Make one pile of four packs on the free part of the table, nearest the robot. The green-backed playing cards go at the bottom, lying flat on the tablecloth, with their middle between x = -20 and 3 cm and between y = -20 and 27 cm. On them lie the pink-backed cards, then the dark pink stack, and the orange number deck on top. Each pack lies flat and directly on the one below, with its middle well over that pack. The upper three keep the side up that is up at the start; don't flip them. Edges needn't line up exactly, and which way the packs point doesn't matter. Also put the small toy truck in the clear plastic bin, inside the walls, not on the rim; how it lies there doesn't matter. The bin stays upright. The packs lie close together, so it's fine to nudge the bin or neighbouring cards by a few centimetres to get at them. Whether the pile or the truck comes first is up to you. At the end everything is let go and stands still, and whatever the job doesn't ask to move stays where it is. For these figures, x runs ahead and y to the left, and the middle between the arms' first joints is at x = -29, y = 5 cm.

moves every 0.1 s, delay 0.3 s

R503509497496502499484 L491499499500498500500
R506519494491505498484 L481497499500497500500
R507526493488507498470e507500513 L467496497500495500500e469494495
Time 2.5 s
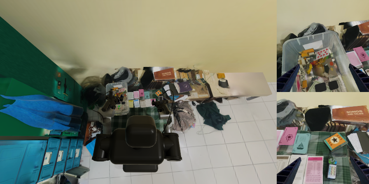C569 R544810350486560579599502516104e558773231 L438779351513558580599498485104e426774243

R509529492487507498477e513499516 L458495497500493500500e461491493
R508524493489504497477 L453494496500492501500
R504517495492504499488 L452493496500492500500
R502508498496502500494e515497507 L450493496500491500500
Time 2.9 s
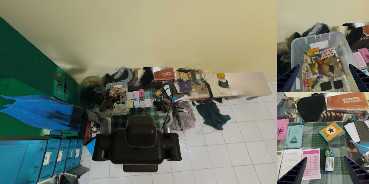C569 R547819347494570571600501507074e558773234 L429777350509558581600497491104e420773242

Re522495505 L449494496500491501500e477491494
L455495496499493500500e479491494
R498500501 L460496496499493500500
R499499501 L472497497500495500500
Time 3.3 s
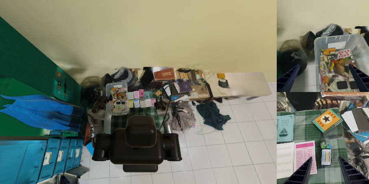C569 R549825345498577564600500502057e561772239 L410774348500557582600497502104e411770240

Re515496502 L482498498500497500500
Re515496502 L491500499
L497501500
hold
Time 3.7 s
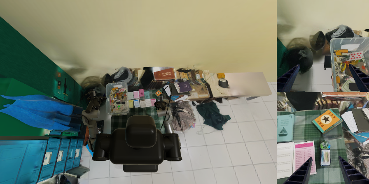C569 R549825345498577564600500503057e564772239 L396772347493558581599497510104e405767239

hold
hold
hold
hold
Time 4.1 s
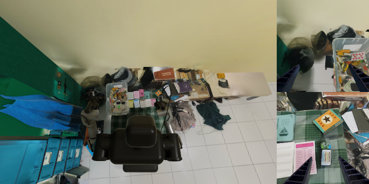C569 R549824345498577564600500503057e567771240 L394772346492558581599497511104e405767238

hold
hold
hold
R500508503
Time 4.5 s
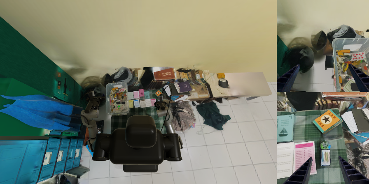C569 R549824345498577564600500503057e567771240 L394772346492558581599497511104e405767238

R500515506501501500500
R501517504
R499515501e505498505
R500512500e507498504
R501512499
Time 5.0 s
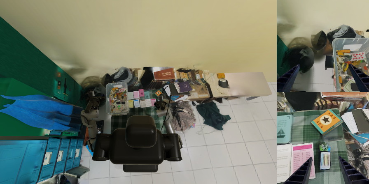C569 R549828347499576565600500503057e567771241 L394772346492558581599497511104e405767238

R500511500
R500511500
R499506499499500500460
R499503499499501500460e504499502
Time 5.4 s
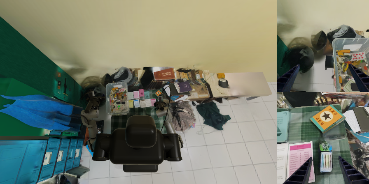C569 R549833347499576565600500503057e568770242 L394772346492558581599497511104e405767238

R499501500500500500468
R501501499500499499485
R501501499500500500486
R500501499500500500486
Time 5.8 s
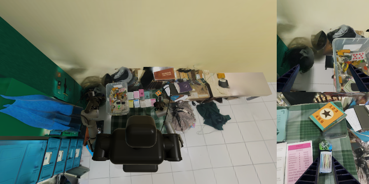C569 R548834348499577564600500502026e569770242 L394772346492558581599497511104e405767238

R501492499
R501482499
R498468500
R495460500
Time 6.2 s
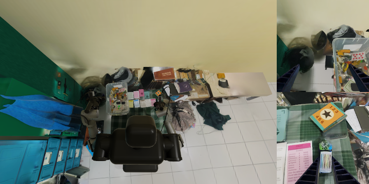C569 R548834347499577564600500503026e569770242 L394772346492558581599497511104e405767238

R490454500
R487452501
R486452500
R486452500
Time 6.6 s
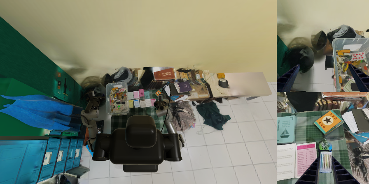C569 R547822346499577563600500502026e570770243 L394772346492558581599497511104e405767238

R487460501
R489468501
R494482501
R497493502e503498506
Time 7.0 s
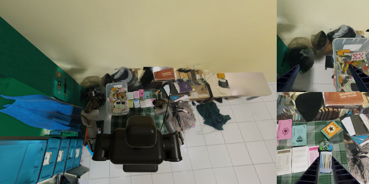C569 R542803345499577564600499502026e570769249 L394772346492558581599497511104e405767238

Re504498503
hold
hold
hold
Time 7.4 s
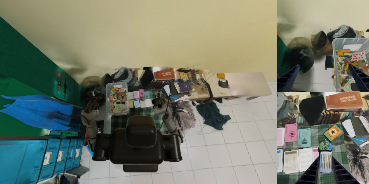C569 R540797345499577564600500502026e569769252 L394772346492558581599497511104e405767238

R494498502500499500490e500499504
R477496507501494502490e498498511
R454493511502488504490e496497519
R434489512502483506490e494494527
R417485510502478507490e491491535
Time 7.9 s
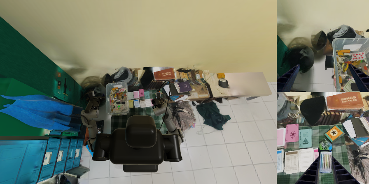C569 R537797346497576564600500504026e569768254 L394772346492558581599497511104e405767238

R406482504503474506490e489487540
R400482494502472505490e487482544
R400484482501470504490e484477546
R407487473500470501490e483472546
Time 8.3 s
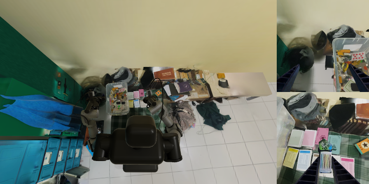C569 R508792349472573562594509531026e566765266 L394772346492558581599497511104e405767238

R418493466499471498490e481467545
R432500463499474496490e480463542
R448506464499477494490e479460538
R464512469499480491490e479457533
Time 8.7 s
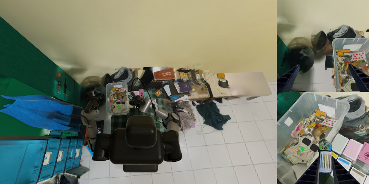C569 R467786339445571544572513568026e560755284 L394772346492558581599497511104e405767238

R480515478499485489490e479456528
R491515488500489489490e480456523
R498513497501493489490e482458518
R505511506501496490490e483462513
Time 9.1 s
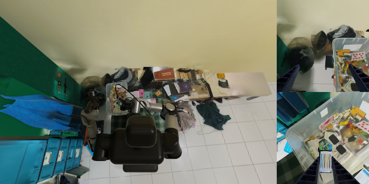C569 R447788323441578522547511588026e551739299 L394772346492558581599497511104e405767238

R507507511502498492490e486467509
R508504513503500493490e488472506
R507502512502500495490e491479504
R504501509501500497490e495488502
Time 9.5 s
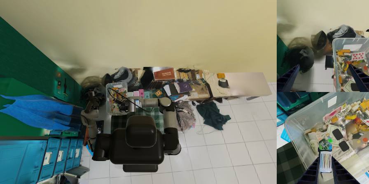C569 R446793322450585517539504592026e544722306 L394772346492558581599497511104e405767238

R502500505e498496501
hold
hold
hold
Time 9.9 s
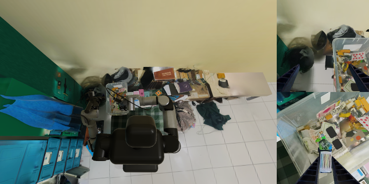C569 R449794326456588519540500592026e540715307 L394772346492558581599497511104e405767238

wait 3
R496511501
R493522503
R491537504
R488543507
R489544506
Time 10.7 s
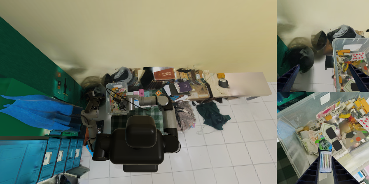C569 R447797326455587519539500592026e538717307 L394772346492558581599497511104e405767238

R491540507
R495532505
R498524503
R499519502
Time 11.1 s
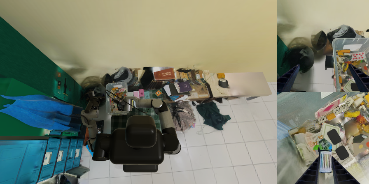C569 R441813328455587519539500592026e531725303 L394772346492558581599497511104e405767238

R499518501
R500511500500501500523
R501505500500501500523
R501501499500500500516
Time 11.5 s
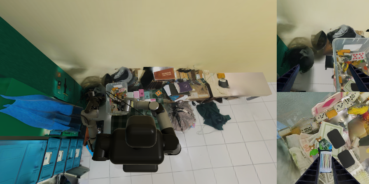C569 R440822329456588519539500592026e526731300 L394772346492558581599497511104e405767238

hold
hold
R502502501
R501501501
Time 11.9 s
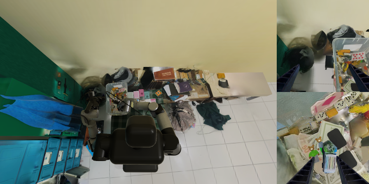C569 R439824329455587520540500592047e525732299 L394772346492558581599497511104e405767238

hold
hold
hold
hold
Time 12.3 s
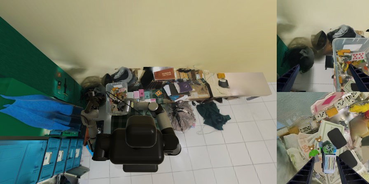C569 R440824329456587520540500592047e526732299 L394772346492558581599497511104e405767238

R502489499
R504479499
R507463498501502501500
R510454495502504503500
R512449493502504504500
R513448492502505503500
R523458501503508504500
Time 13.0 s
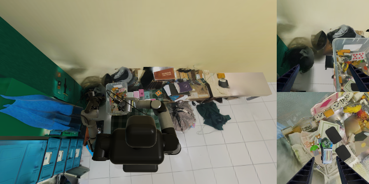C569 R443814329456587521543500590047e532726303 L394772346492558581599497511104e405767238

R532469509504510506500
R542486516505512506500
R543496519505513506500
R546503521504514505500
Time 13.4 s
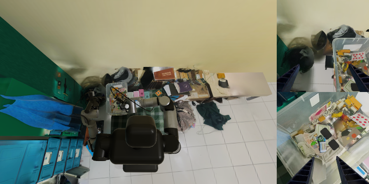C569 R452796329454584530553499585047e545718307 L394772346492558581599497511104e405767238

R546504522504514505500
R537512523505514506507
R527520524506515506507
R516531522505515505517
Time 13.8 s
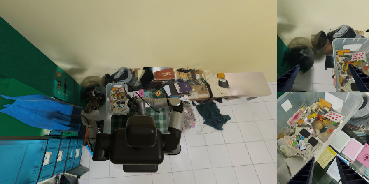C569 R470793339455577545570498572047e563720305 L394772346492558581599497511104e405767238

R508538523506516504514
R501542521506516504520
R501545521506516504514
R500545519503509502508
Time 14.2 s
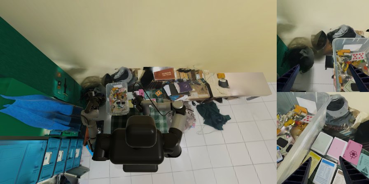C569 R480802351461568562584499554063e568731299 L394772346492558581599497511104e405767238

R498544516500503500500
R499531514
R499522508
R499510504
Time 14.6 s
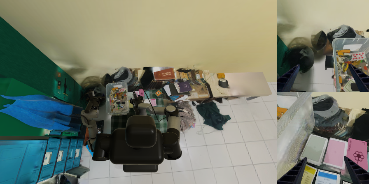C569 R479820359468562572592500540080e559745294 L394772346492558581599497511104e405767238

R500503501
hold
hold
R492504502
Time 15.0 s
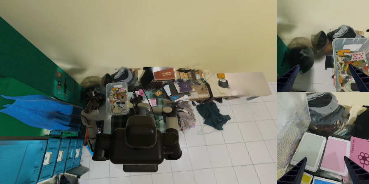C569 R479827362469562572592500539080e553749292 L394772346492558581599497511104e405767238

R485508505500498500500
R484506504
R487503505
R485501503
R483500502
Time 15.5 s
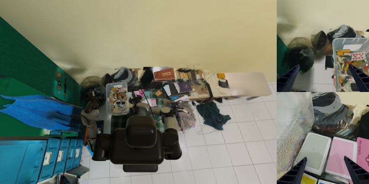C569 R475829363468562572591500541080e550750292 L394772346492558581599497511104e405767238

R482499502
R483499501
R488498501
R494498500
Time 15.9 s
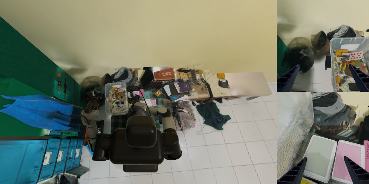C569 R470831364469562572592499540080e544750291 L394772346492558581599497511104e405767238

R496498500
R496498500
R496498500
R496498500
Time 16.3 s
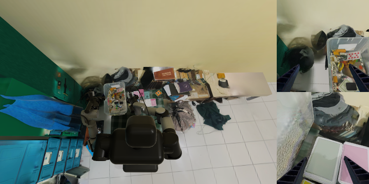C569 R468831364469562572591499540080e540750291 L394772346492558581599497511104e405767238

R496498500
R497498500
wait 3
R501504500
R502509500
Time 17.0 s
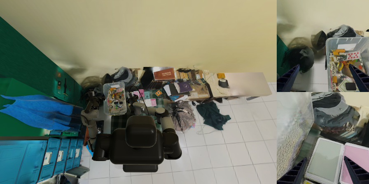C569 R467831364468562572591499541080e540750291 L394772346492558581599497511104e405767238

R503509499
R503507499
R504504500500501500469
R504503499500501500469
R504503499500501499481
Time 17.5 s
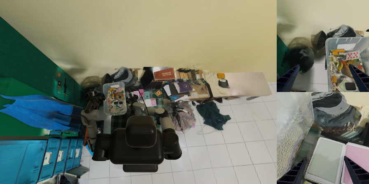C569 R466832365467562572591500541080e539751290 L394772346492558581599497511104e405767238

R505504499499501499485
R504504500499501499485
R504503500500501499486
R505495499
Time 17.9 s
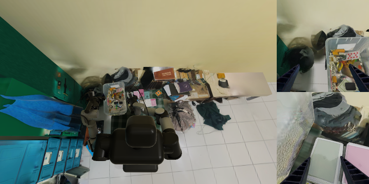C569 R466832365467561572591500541064e539751290 L394772346492558581599497511104e405767238

R505486499
R507479496
R509475493
R506485495
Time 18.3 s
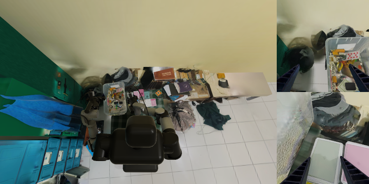C569 R467831364469562572592500540063e540750290 L394772346492558581599497511104e405767238

R500493499
R500497501
R501498502
R502498503
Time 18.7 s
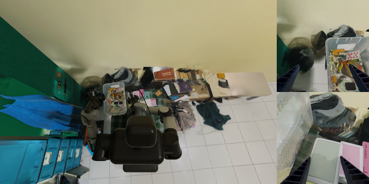C569 R469825361469562572591500540063e547748293 L394772346492558581599497511104e405767238

R502498503
R501499502
R501499501
hold
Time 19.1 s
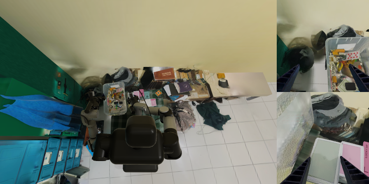C569 R469825361468562572591500541063e547748293 L394772346492558581599497511104e405767238

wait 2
R506500491
R513499482
R523502467499498500490
R528501457499497500490
R531503451498497500490
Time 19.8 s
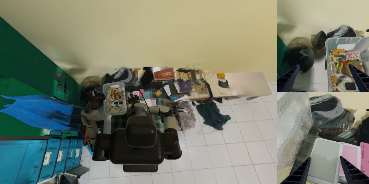C569 R471823360469561573592499540063e550748292 L394772346492558581599497511104e405767238

R528502450498497501490
R531503450
R531504450499498500490
R531507450
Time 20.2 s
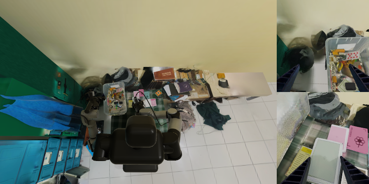C569 R484823345467561572590499543063e566750288 L394772346492558581599497511104e405767238

R531507450499498500490
R528509455
R525511461498498500490
R514516476
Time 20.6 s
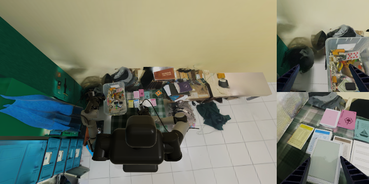C569 R498824327465561572590499545063e581750278 L394772346492558581599497511104e405767238

R506521488
R501516495
R500512496
R499506497499500500519
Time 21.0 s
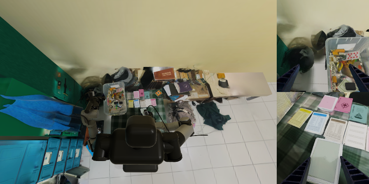C569 R506828315464561570589500546063e589750271 L394772346492558581599497511104e405767238

R499503497499500500518
R499502497499500500513
R499502497
R499502497
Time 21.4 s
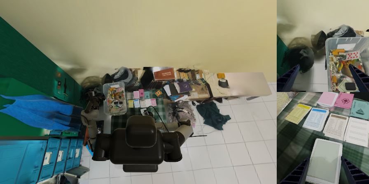C569 R506832315464561570589499546073e588751270 L394772346492558581599497511104e405767238

R499502497
R499501498
hold
hold
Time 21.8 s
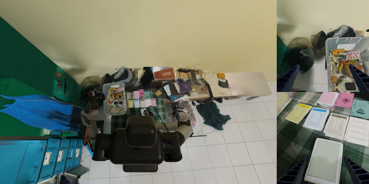C569 R506832315464562570589500546080e588752270 L394772346492558581599497511104e405767238

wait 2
R499490501
R499479503
R492481524
R485488542
R480492553501503500500
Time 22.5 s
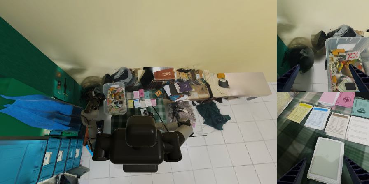C569 R506830314464563569589500546080e587751271 L394772346492558581599497511104e405767238

R481496554500505500500
R480498555499509500500
R482499555498513499500
R480498554497514499500
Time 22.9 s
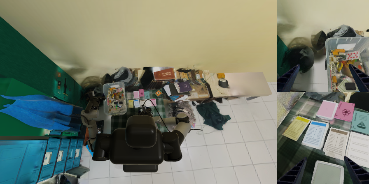C569 R500827329466564569590500544080e581749279 L394772346492558581599497511104e405767238

R483498555497514498500
R485498552498513498500
R486498547498512499500
R491499534498509499500
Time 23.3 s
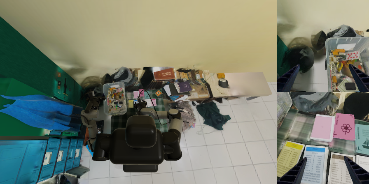C569 R491828349479568570596501528080e564750288 L394772346492558581599497511104e405767238

R495497524499506499500
R499499512
R500498506
R501499502
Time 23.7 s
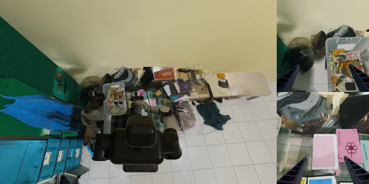C569 R485828364491571570599500514080e547748293 L394772346492558581599497511104e405767238

R500498502
R500498502
R500498502
R500498501
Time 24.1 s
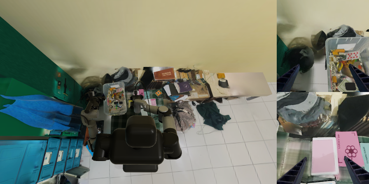C569 R485828366492571570599499512080e544747293 L394772346492558581599497511104e405767238

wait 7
R500509505
R500517509
R500517505
R501515501
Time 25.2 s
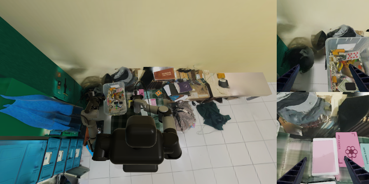C569 R485828367492571570599500512080e544747293 L394772346492558581599497511104e405767238

R501511498
R500507498
R499504498500500500463
R499502497500500500463
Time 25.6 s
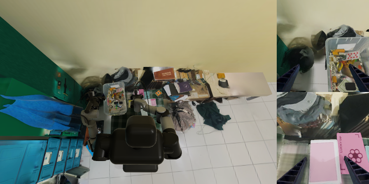C569 R485833370492571570599500512080e540749292 L394772346492558581599497511104e405767238

R499502497500500500476
R499502498500500500486
R500502498500500500486
R500502498500500500486
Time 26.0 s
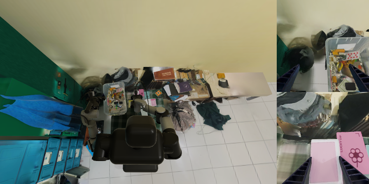C569 R485834370492571570599500511058e539749292 L394772346492558581599497511104e405767238

R500493497
R500485497
R499475496
R498470494e517486512
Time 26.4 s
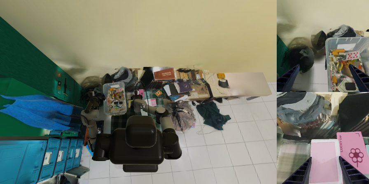C569 R485834369492571570599500511058e540749292 L394772346492558581599497511104e405767238

R496480497e510489509
R497491501
R500497501
R500498502
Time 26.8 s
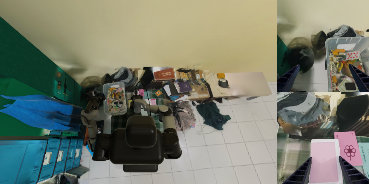C569 R485826366492571570599500511058e545746294 L394772346492558581599497511104e405767238

R501498502
R500498502
R500498502
R500499502
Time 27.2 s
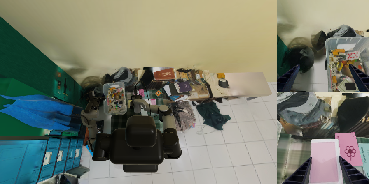C569 R485825366492571570599500511058e545745295 L394772346492558581599497511104e405767238

hold
hold
hold
hold
R504498490500499500490
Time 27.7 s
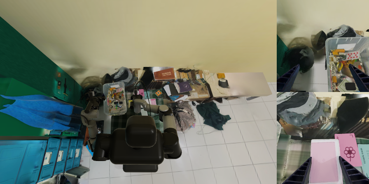C569 R485825366492571570599500511058e546745295 L394772346492558581599497511104e405767238

R508497480
R513499465499497500490
R515498455499496500490
R519498450499496500490
R517498448499495501490
R518500447499496500490
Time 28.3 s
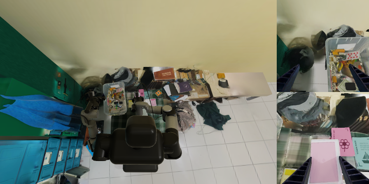C569 R489823358491570571599499514058e554746294 L394772346492558581599497511104e405767238

R518501446498496500490
R518503447498496500490
R520504448499497500490
R516508455
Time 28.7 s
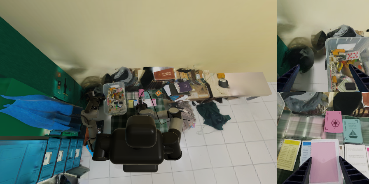C569 R498821338487570570598499519058e568748289 L394772346492558581599497511104e405767238

R514510462498498500490
R508514478
R504518490
R501515497
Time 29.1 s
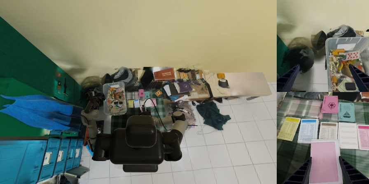C569 R505823319484570569597500523058e576750282 L394772346492558581599497511104e405767238

R501511497
R500506498500500500520
R500503498500500500520
R499501498499500500514
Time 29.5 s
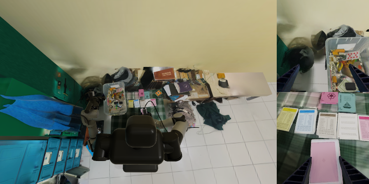C569 R507828316484571569597500524058e578752279 L394772346492558581599497511104e405767238

R500501498
hold
hold
hold
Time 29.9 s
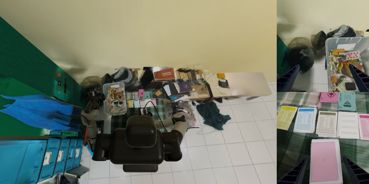C569 R507829316484571569597500524076e578752279 L394772346492558581599497511104e405767238

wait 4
R500489502
R499478503
R497481525
R495491544
R497496557
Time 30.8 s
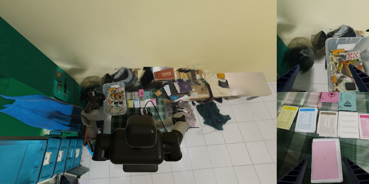C569 R507827315484572568597500524076e578751280 L394772346492558581599497511104e405767238

R497500558502503500500
R497502558502505500500
R496503556501505500500
R496504557501506499500
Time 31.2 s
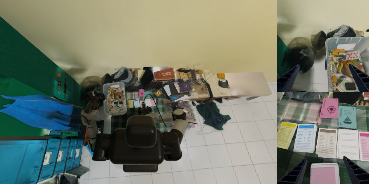C569 R504824332483572568597500523076e575746286 L394772346492558581599497511104e405767238

R496504557501506499500
R497504553501506500500
R499504549501506500500
R499503535501504499500
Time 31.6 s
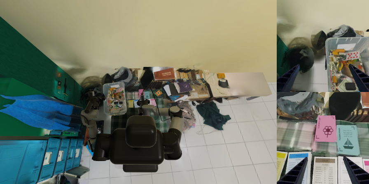C569 R501826354488571569599500517076e566744292 L394772346492558581599497511104e405767238

R501501524501503499500
R501501511
R501499505
hold
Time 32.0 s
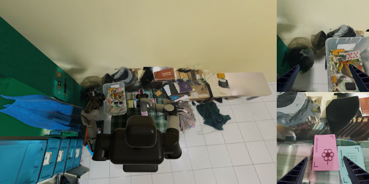C569 R500828371493571570599500510076e556743296 L394772346492558581599497511104e405767238

hold
hold
hold
hold
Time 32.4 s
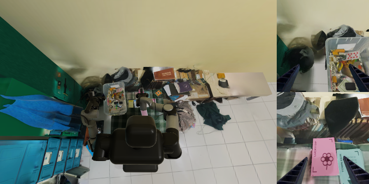C569 R500828373494571570600500509076e554743296 L394772346492558581599497511104e405767238

hold
R499507503
R498514505
R500516504500499499500
R503515502
R503512501
R502510499
R502507498
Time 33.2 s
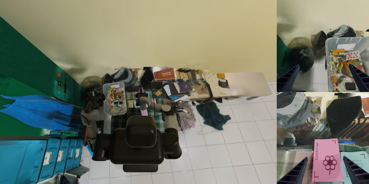C569 R498832375493571570599500510076e550745295 L394772346492558581599497511104e405767238

R502505498
R501503499499500500466
R501503498499500500466
R500502498500500501478
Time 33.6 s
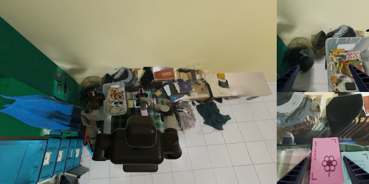C569 R499835375493571571599499510076e548746294 L394772346492558581599497511104e405767238

R500501498500500500486
R501502499499500500486
R501502499500500500486
R502493499
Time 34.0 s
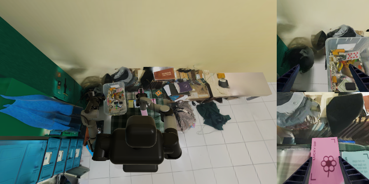C569 R499835375493571570599500511057e548746294 L394772346492558581599497511104e405767238

R501484498
R500475496
R497469494
R497480496
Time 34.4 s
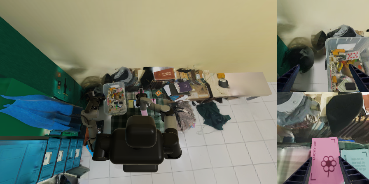C569 R499834374493571570599500510056e550746295 L394772346492558581599497511104e405767238

R496491501
R499497502
R500497503
R500497503
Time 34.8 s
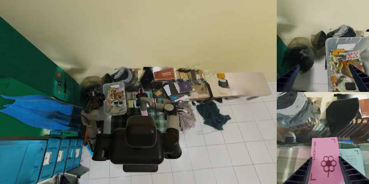C569 R499826371493571570599500511056e555742296 L394772346492558581599497511104e405767238

R500497503
R500498502
hold
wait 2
R501498490
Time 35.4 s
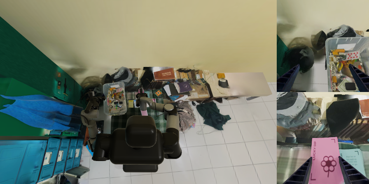C569 R499826372493571570599500511056e556742296 L394772346492558581599497511104e405767238

R502496479500499500490
R502496461499497500490
R503494450499496500490
R501494444499495500490
R502495442499495500490
R502497441498496501490
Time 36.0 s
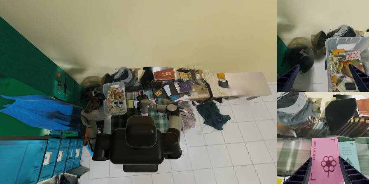C569 R501823362492570571599499512056e562742295 L394772346492558581599497511104e405767238

R503499441498497501490
R503502442499496500490
R504505441499496500490
R504507448498497500490
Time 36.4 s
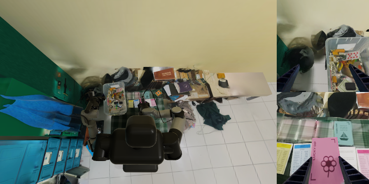C569 R503820340488570570599500517056e572744290 L394772346492558581599497511104e405767238

R503509456498497500490
R502514474
R501520487
R500516496
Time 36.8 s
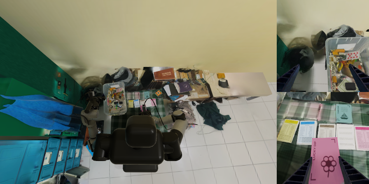C569 R505821320485570570598500521056e576749284 L394772346492558581599497511104e405767238

R499512496
R499506497499500500520
R499503496499500500520
R498501497499500500514
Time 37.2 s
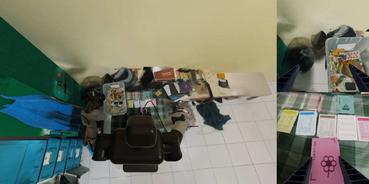C569 R506827316485570569598499522056e577751281 L394772346492558581599497511104e405767238

R498501497
R498501498
R498501498
R499501498
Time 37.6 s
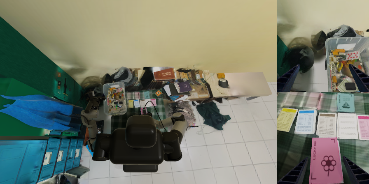C569 R506827316485571569598499522075e576752280 L394772346492558581599497511104e405767238

hold
hold
hold
hold
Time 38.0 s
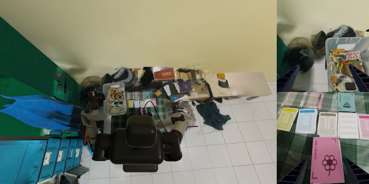C569 R506828315485571569598500522075e576751281 L394772346492558581599497511104e405767238

R501488502
R503477504
R517480523
R529490537
R537496546501499500500
R537499546
R540501547500494498507
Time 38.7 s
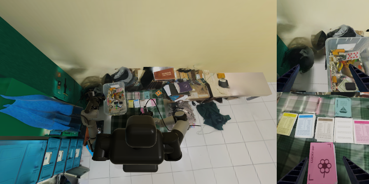C569 R510822320484572568597500522075e581746282 L394772346492558581599497511104e405767238

R537503546499488498507
R540504548500487498509
R541505546499487498506
R541505546498487498508
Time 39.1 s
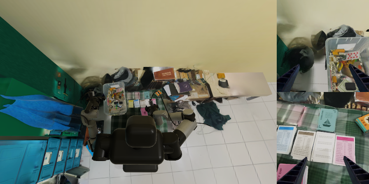C569 R524823338479573565595501531079e591732284 L394772346492558581599497511104e405767238

R541504548499487498505
R540504545500488498507
R536504541499489497505
R527503530499493497500
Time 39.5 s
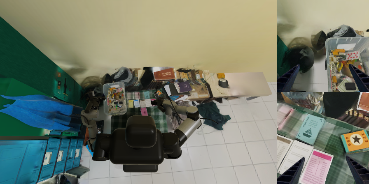C569 R538826355466575557587501550089e593721287 L394772346492558581599497511104e405767238

R520500523501495498500
R510501510
R506500503
hold
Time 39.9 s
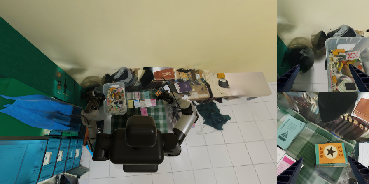C569 R549828369460577550579500562095e585718295 L394772346492558581599497511104e405767238

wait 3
R499507502
R498514504
R496515503499499500500
R498511503
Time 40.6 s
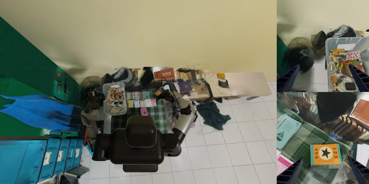C569 R551828371460577550578500563095e584720296 L394772346492558581599497511104e405767238

R501510502
R501510500e500514495
R499505501501500500462e502510495
R498500503501501501462
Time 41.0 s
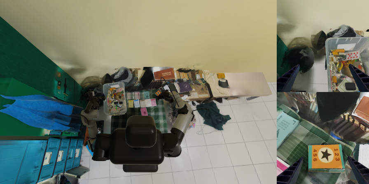C569 R550833372459577549577500564095e580725296 L394772346492558581599497511104e405767238

R499499502500501500475
R499499501500500500486
R499499501500500500486
R499499501500500500486
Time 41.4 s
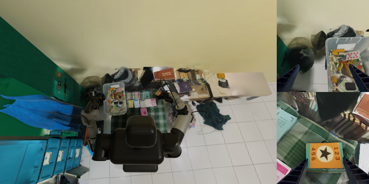C569 R550836372460577549577500564072e580728295 L394772346492558581599497511104e405767238

R499491501
R499482500
R501475496
R500473491
R499484493
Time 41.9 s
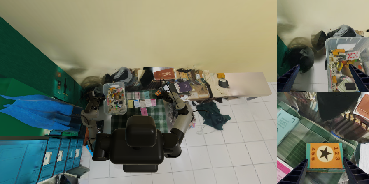C569 R550834372460577549577500564071e581726295 L394772346492558581599497511104e405767238

R498495498
hold
hold
hold
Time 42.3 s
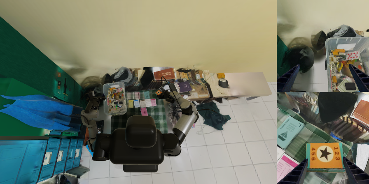C569 R550826370460577549577500563071e586717295 L394772346492558581599497511104e405767238

R494497491500502500490
R487495482500505500490
R474492470500507501490
R466490463500509501490
R462490457500509502490
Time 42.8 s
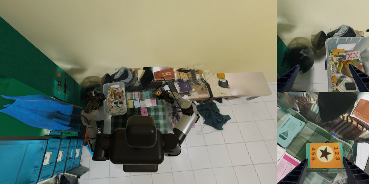C569 R549825367462577550579499561071e587716294 L394772346492558581599497511104e405767238

R462491454499509502490
R462492454499510501490
R461492455500510501490e502528491
R460496453499509502490e497537492
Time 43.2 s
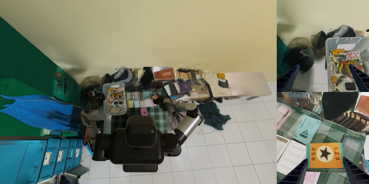C569 R538822353469577556587498550071e592714291 L394772346492558581599497511104e405767238

R461499453498509502490
R461500455500508501490
R462501455500508501490
R468505459499507501490
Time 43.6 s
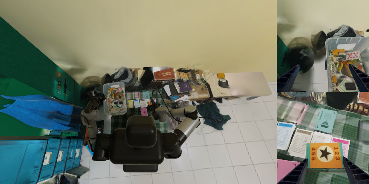C569 R524819335478577560593498536071e591724288 L394772346492558581599497511104e405767238

R472506466499506501490
R484512480499503500490
R493518491
R501516499e500511491
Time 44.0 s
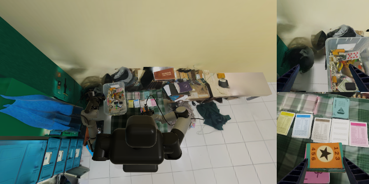C569 R510820318485576563597499525071e580739289 L394772346492558581599497511104e405767238

R501511498e501509491
R500505500500501501526
R500502500500501501526
R499501500500500500518
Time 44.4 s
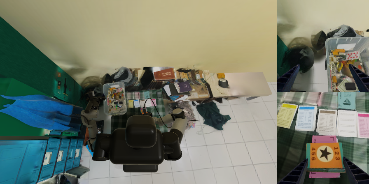C569 R507826314486577562597499524071e576745287 L394772346492558581599497511104e405767238

R500500500
R500500499
hold
hold
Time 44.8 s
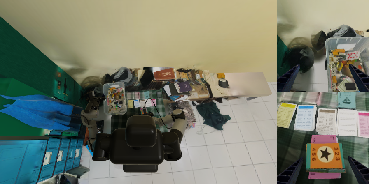C569 R507826314486577562597499523095e576746286 L394772346492558581599497511104e405767238

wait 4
R500492500
R500483501
R505472507
R511467512
R518466517501500501506
R521467519501500501506
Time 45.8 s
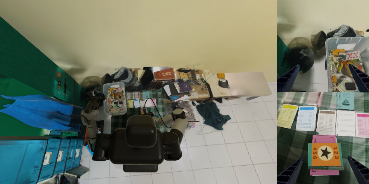C569 R508822314486577562597499523095e578744287 L394772346492558581599497511104e405767238

R519473517501500500505
R514477515
R507488508
R501495504
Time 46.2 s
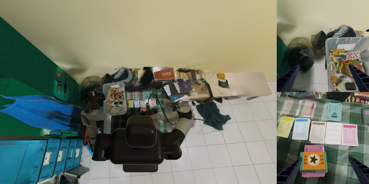C569 R516810320486577562597499523101e586733289 L394772346492558581599497511104e405767238

hold
hold
hold
hold
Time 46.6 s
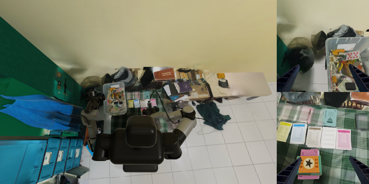C569 R519806322486577563597499523102e589728289 L394772346492558581599497511104e405767238

hold
hold
hold
hold
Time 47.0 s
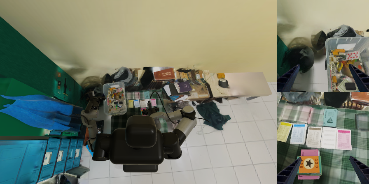C569 R519805323486577563597499523102e589728289 L394772346492558581599497511104e405767238

hold
hold
hold
hold
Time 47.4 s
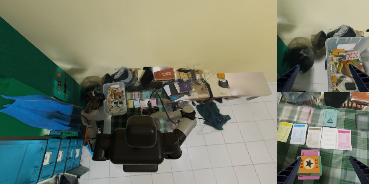C569 R518805323486577563597499523102e589728289 L394772346492558581599497511104e405767238

hold
hold
hold
hold
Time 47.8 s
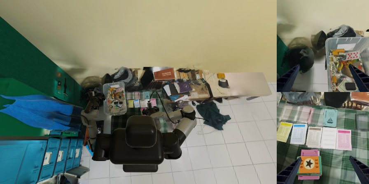C569 R518805323486577563597499523102e589728289 L394772346492558581599497511104e405767238

done
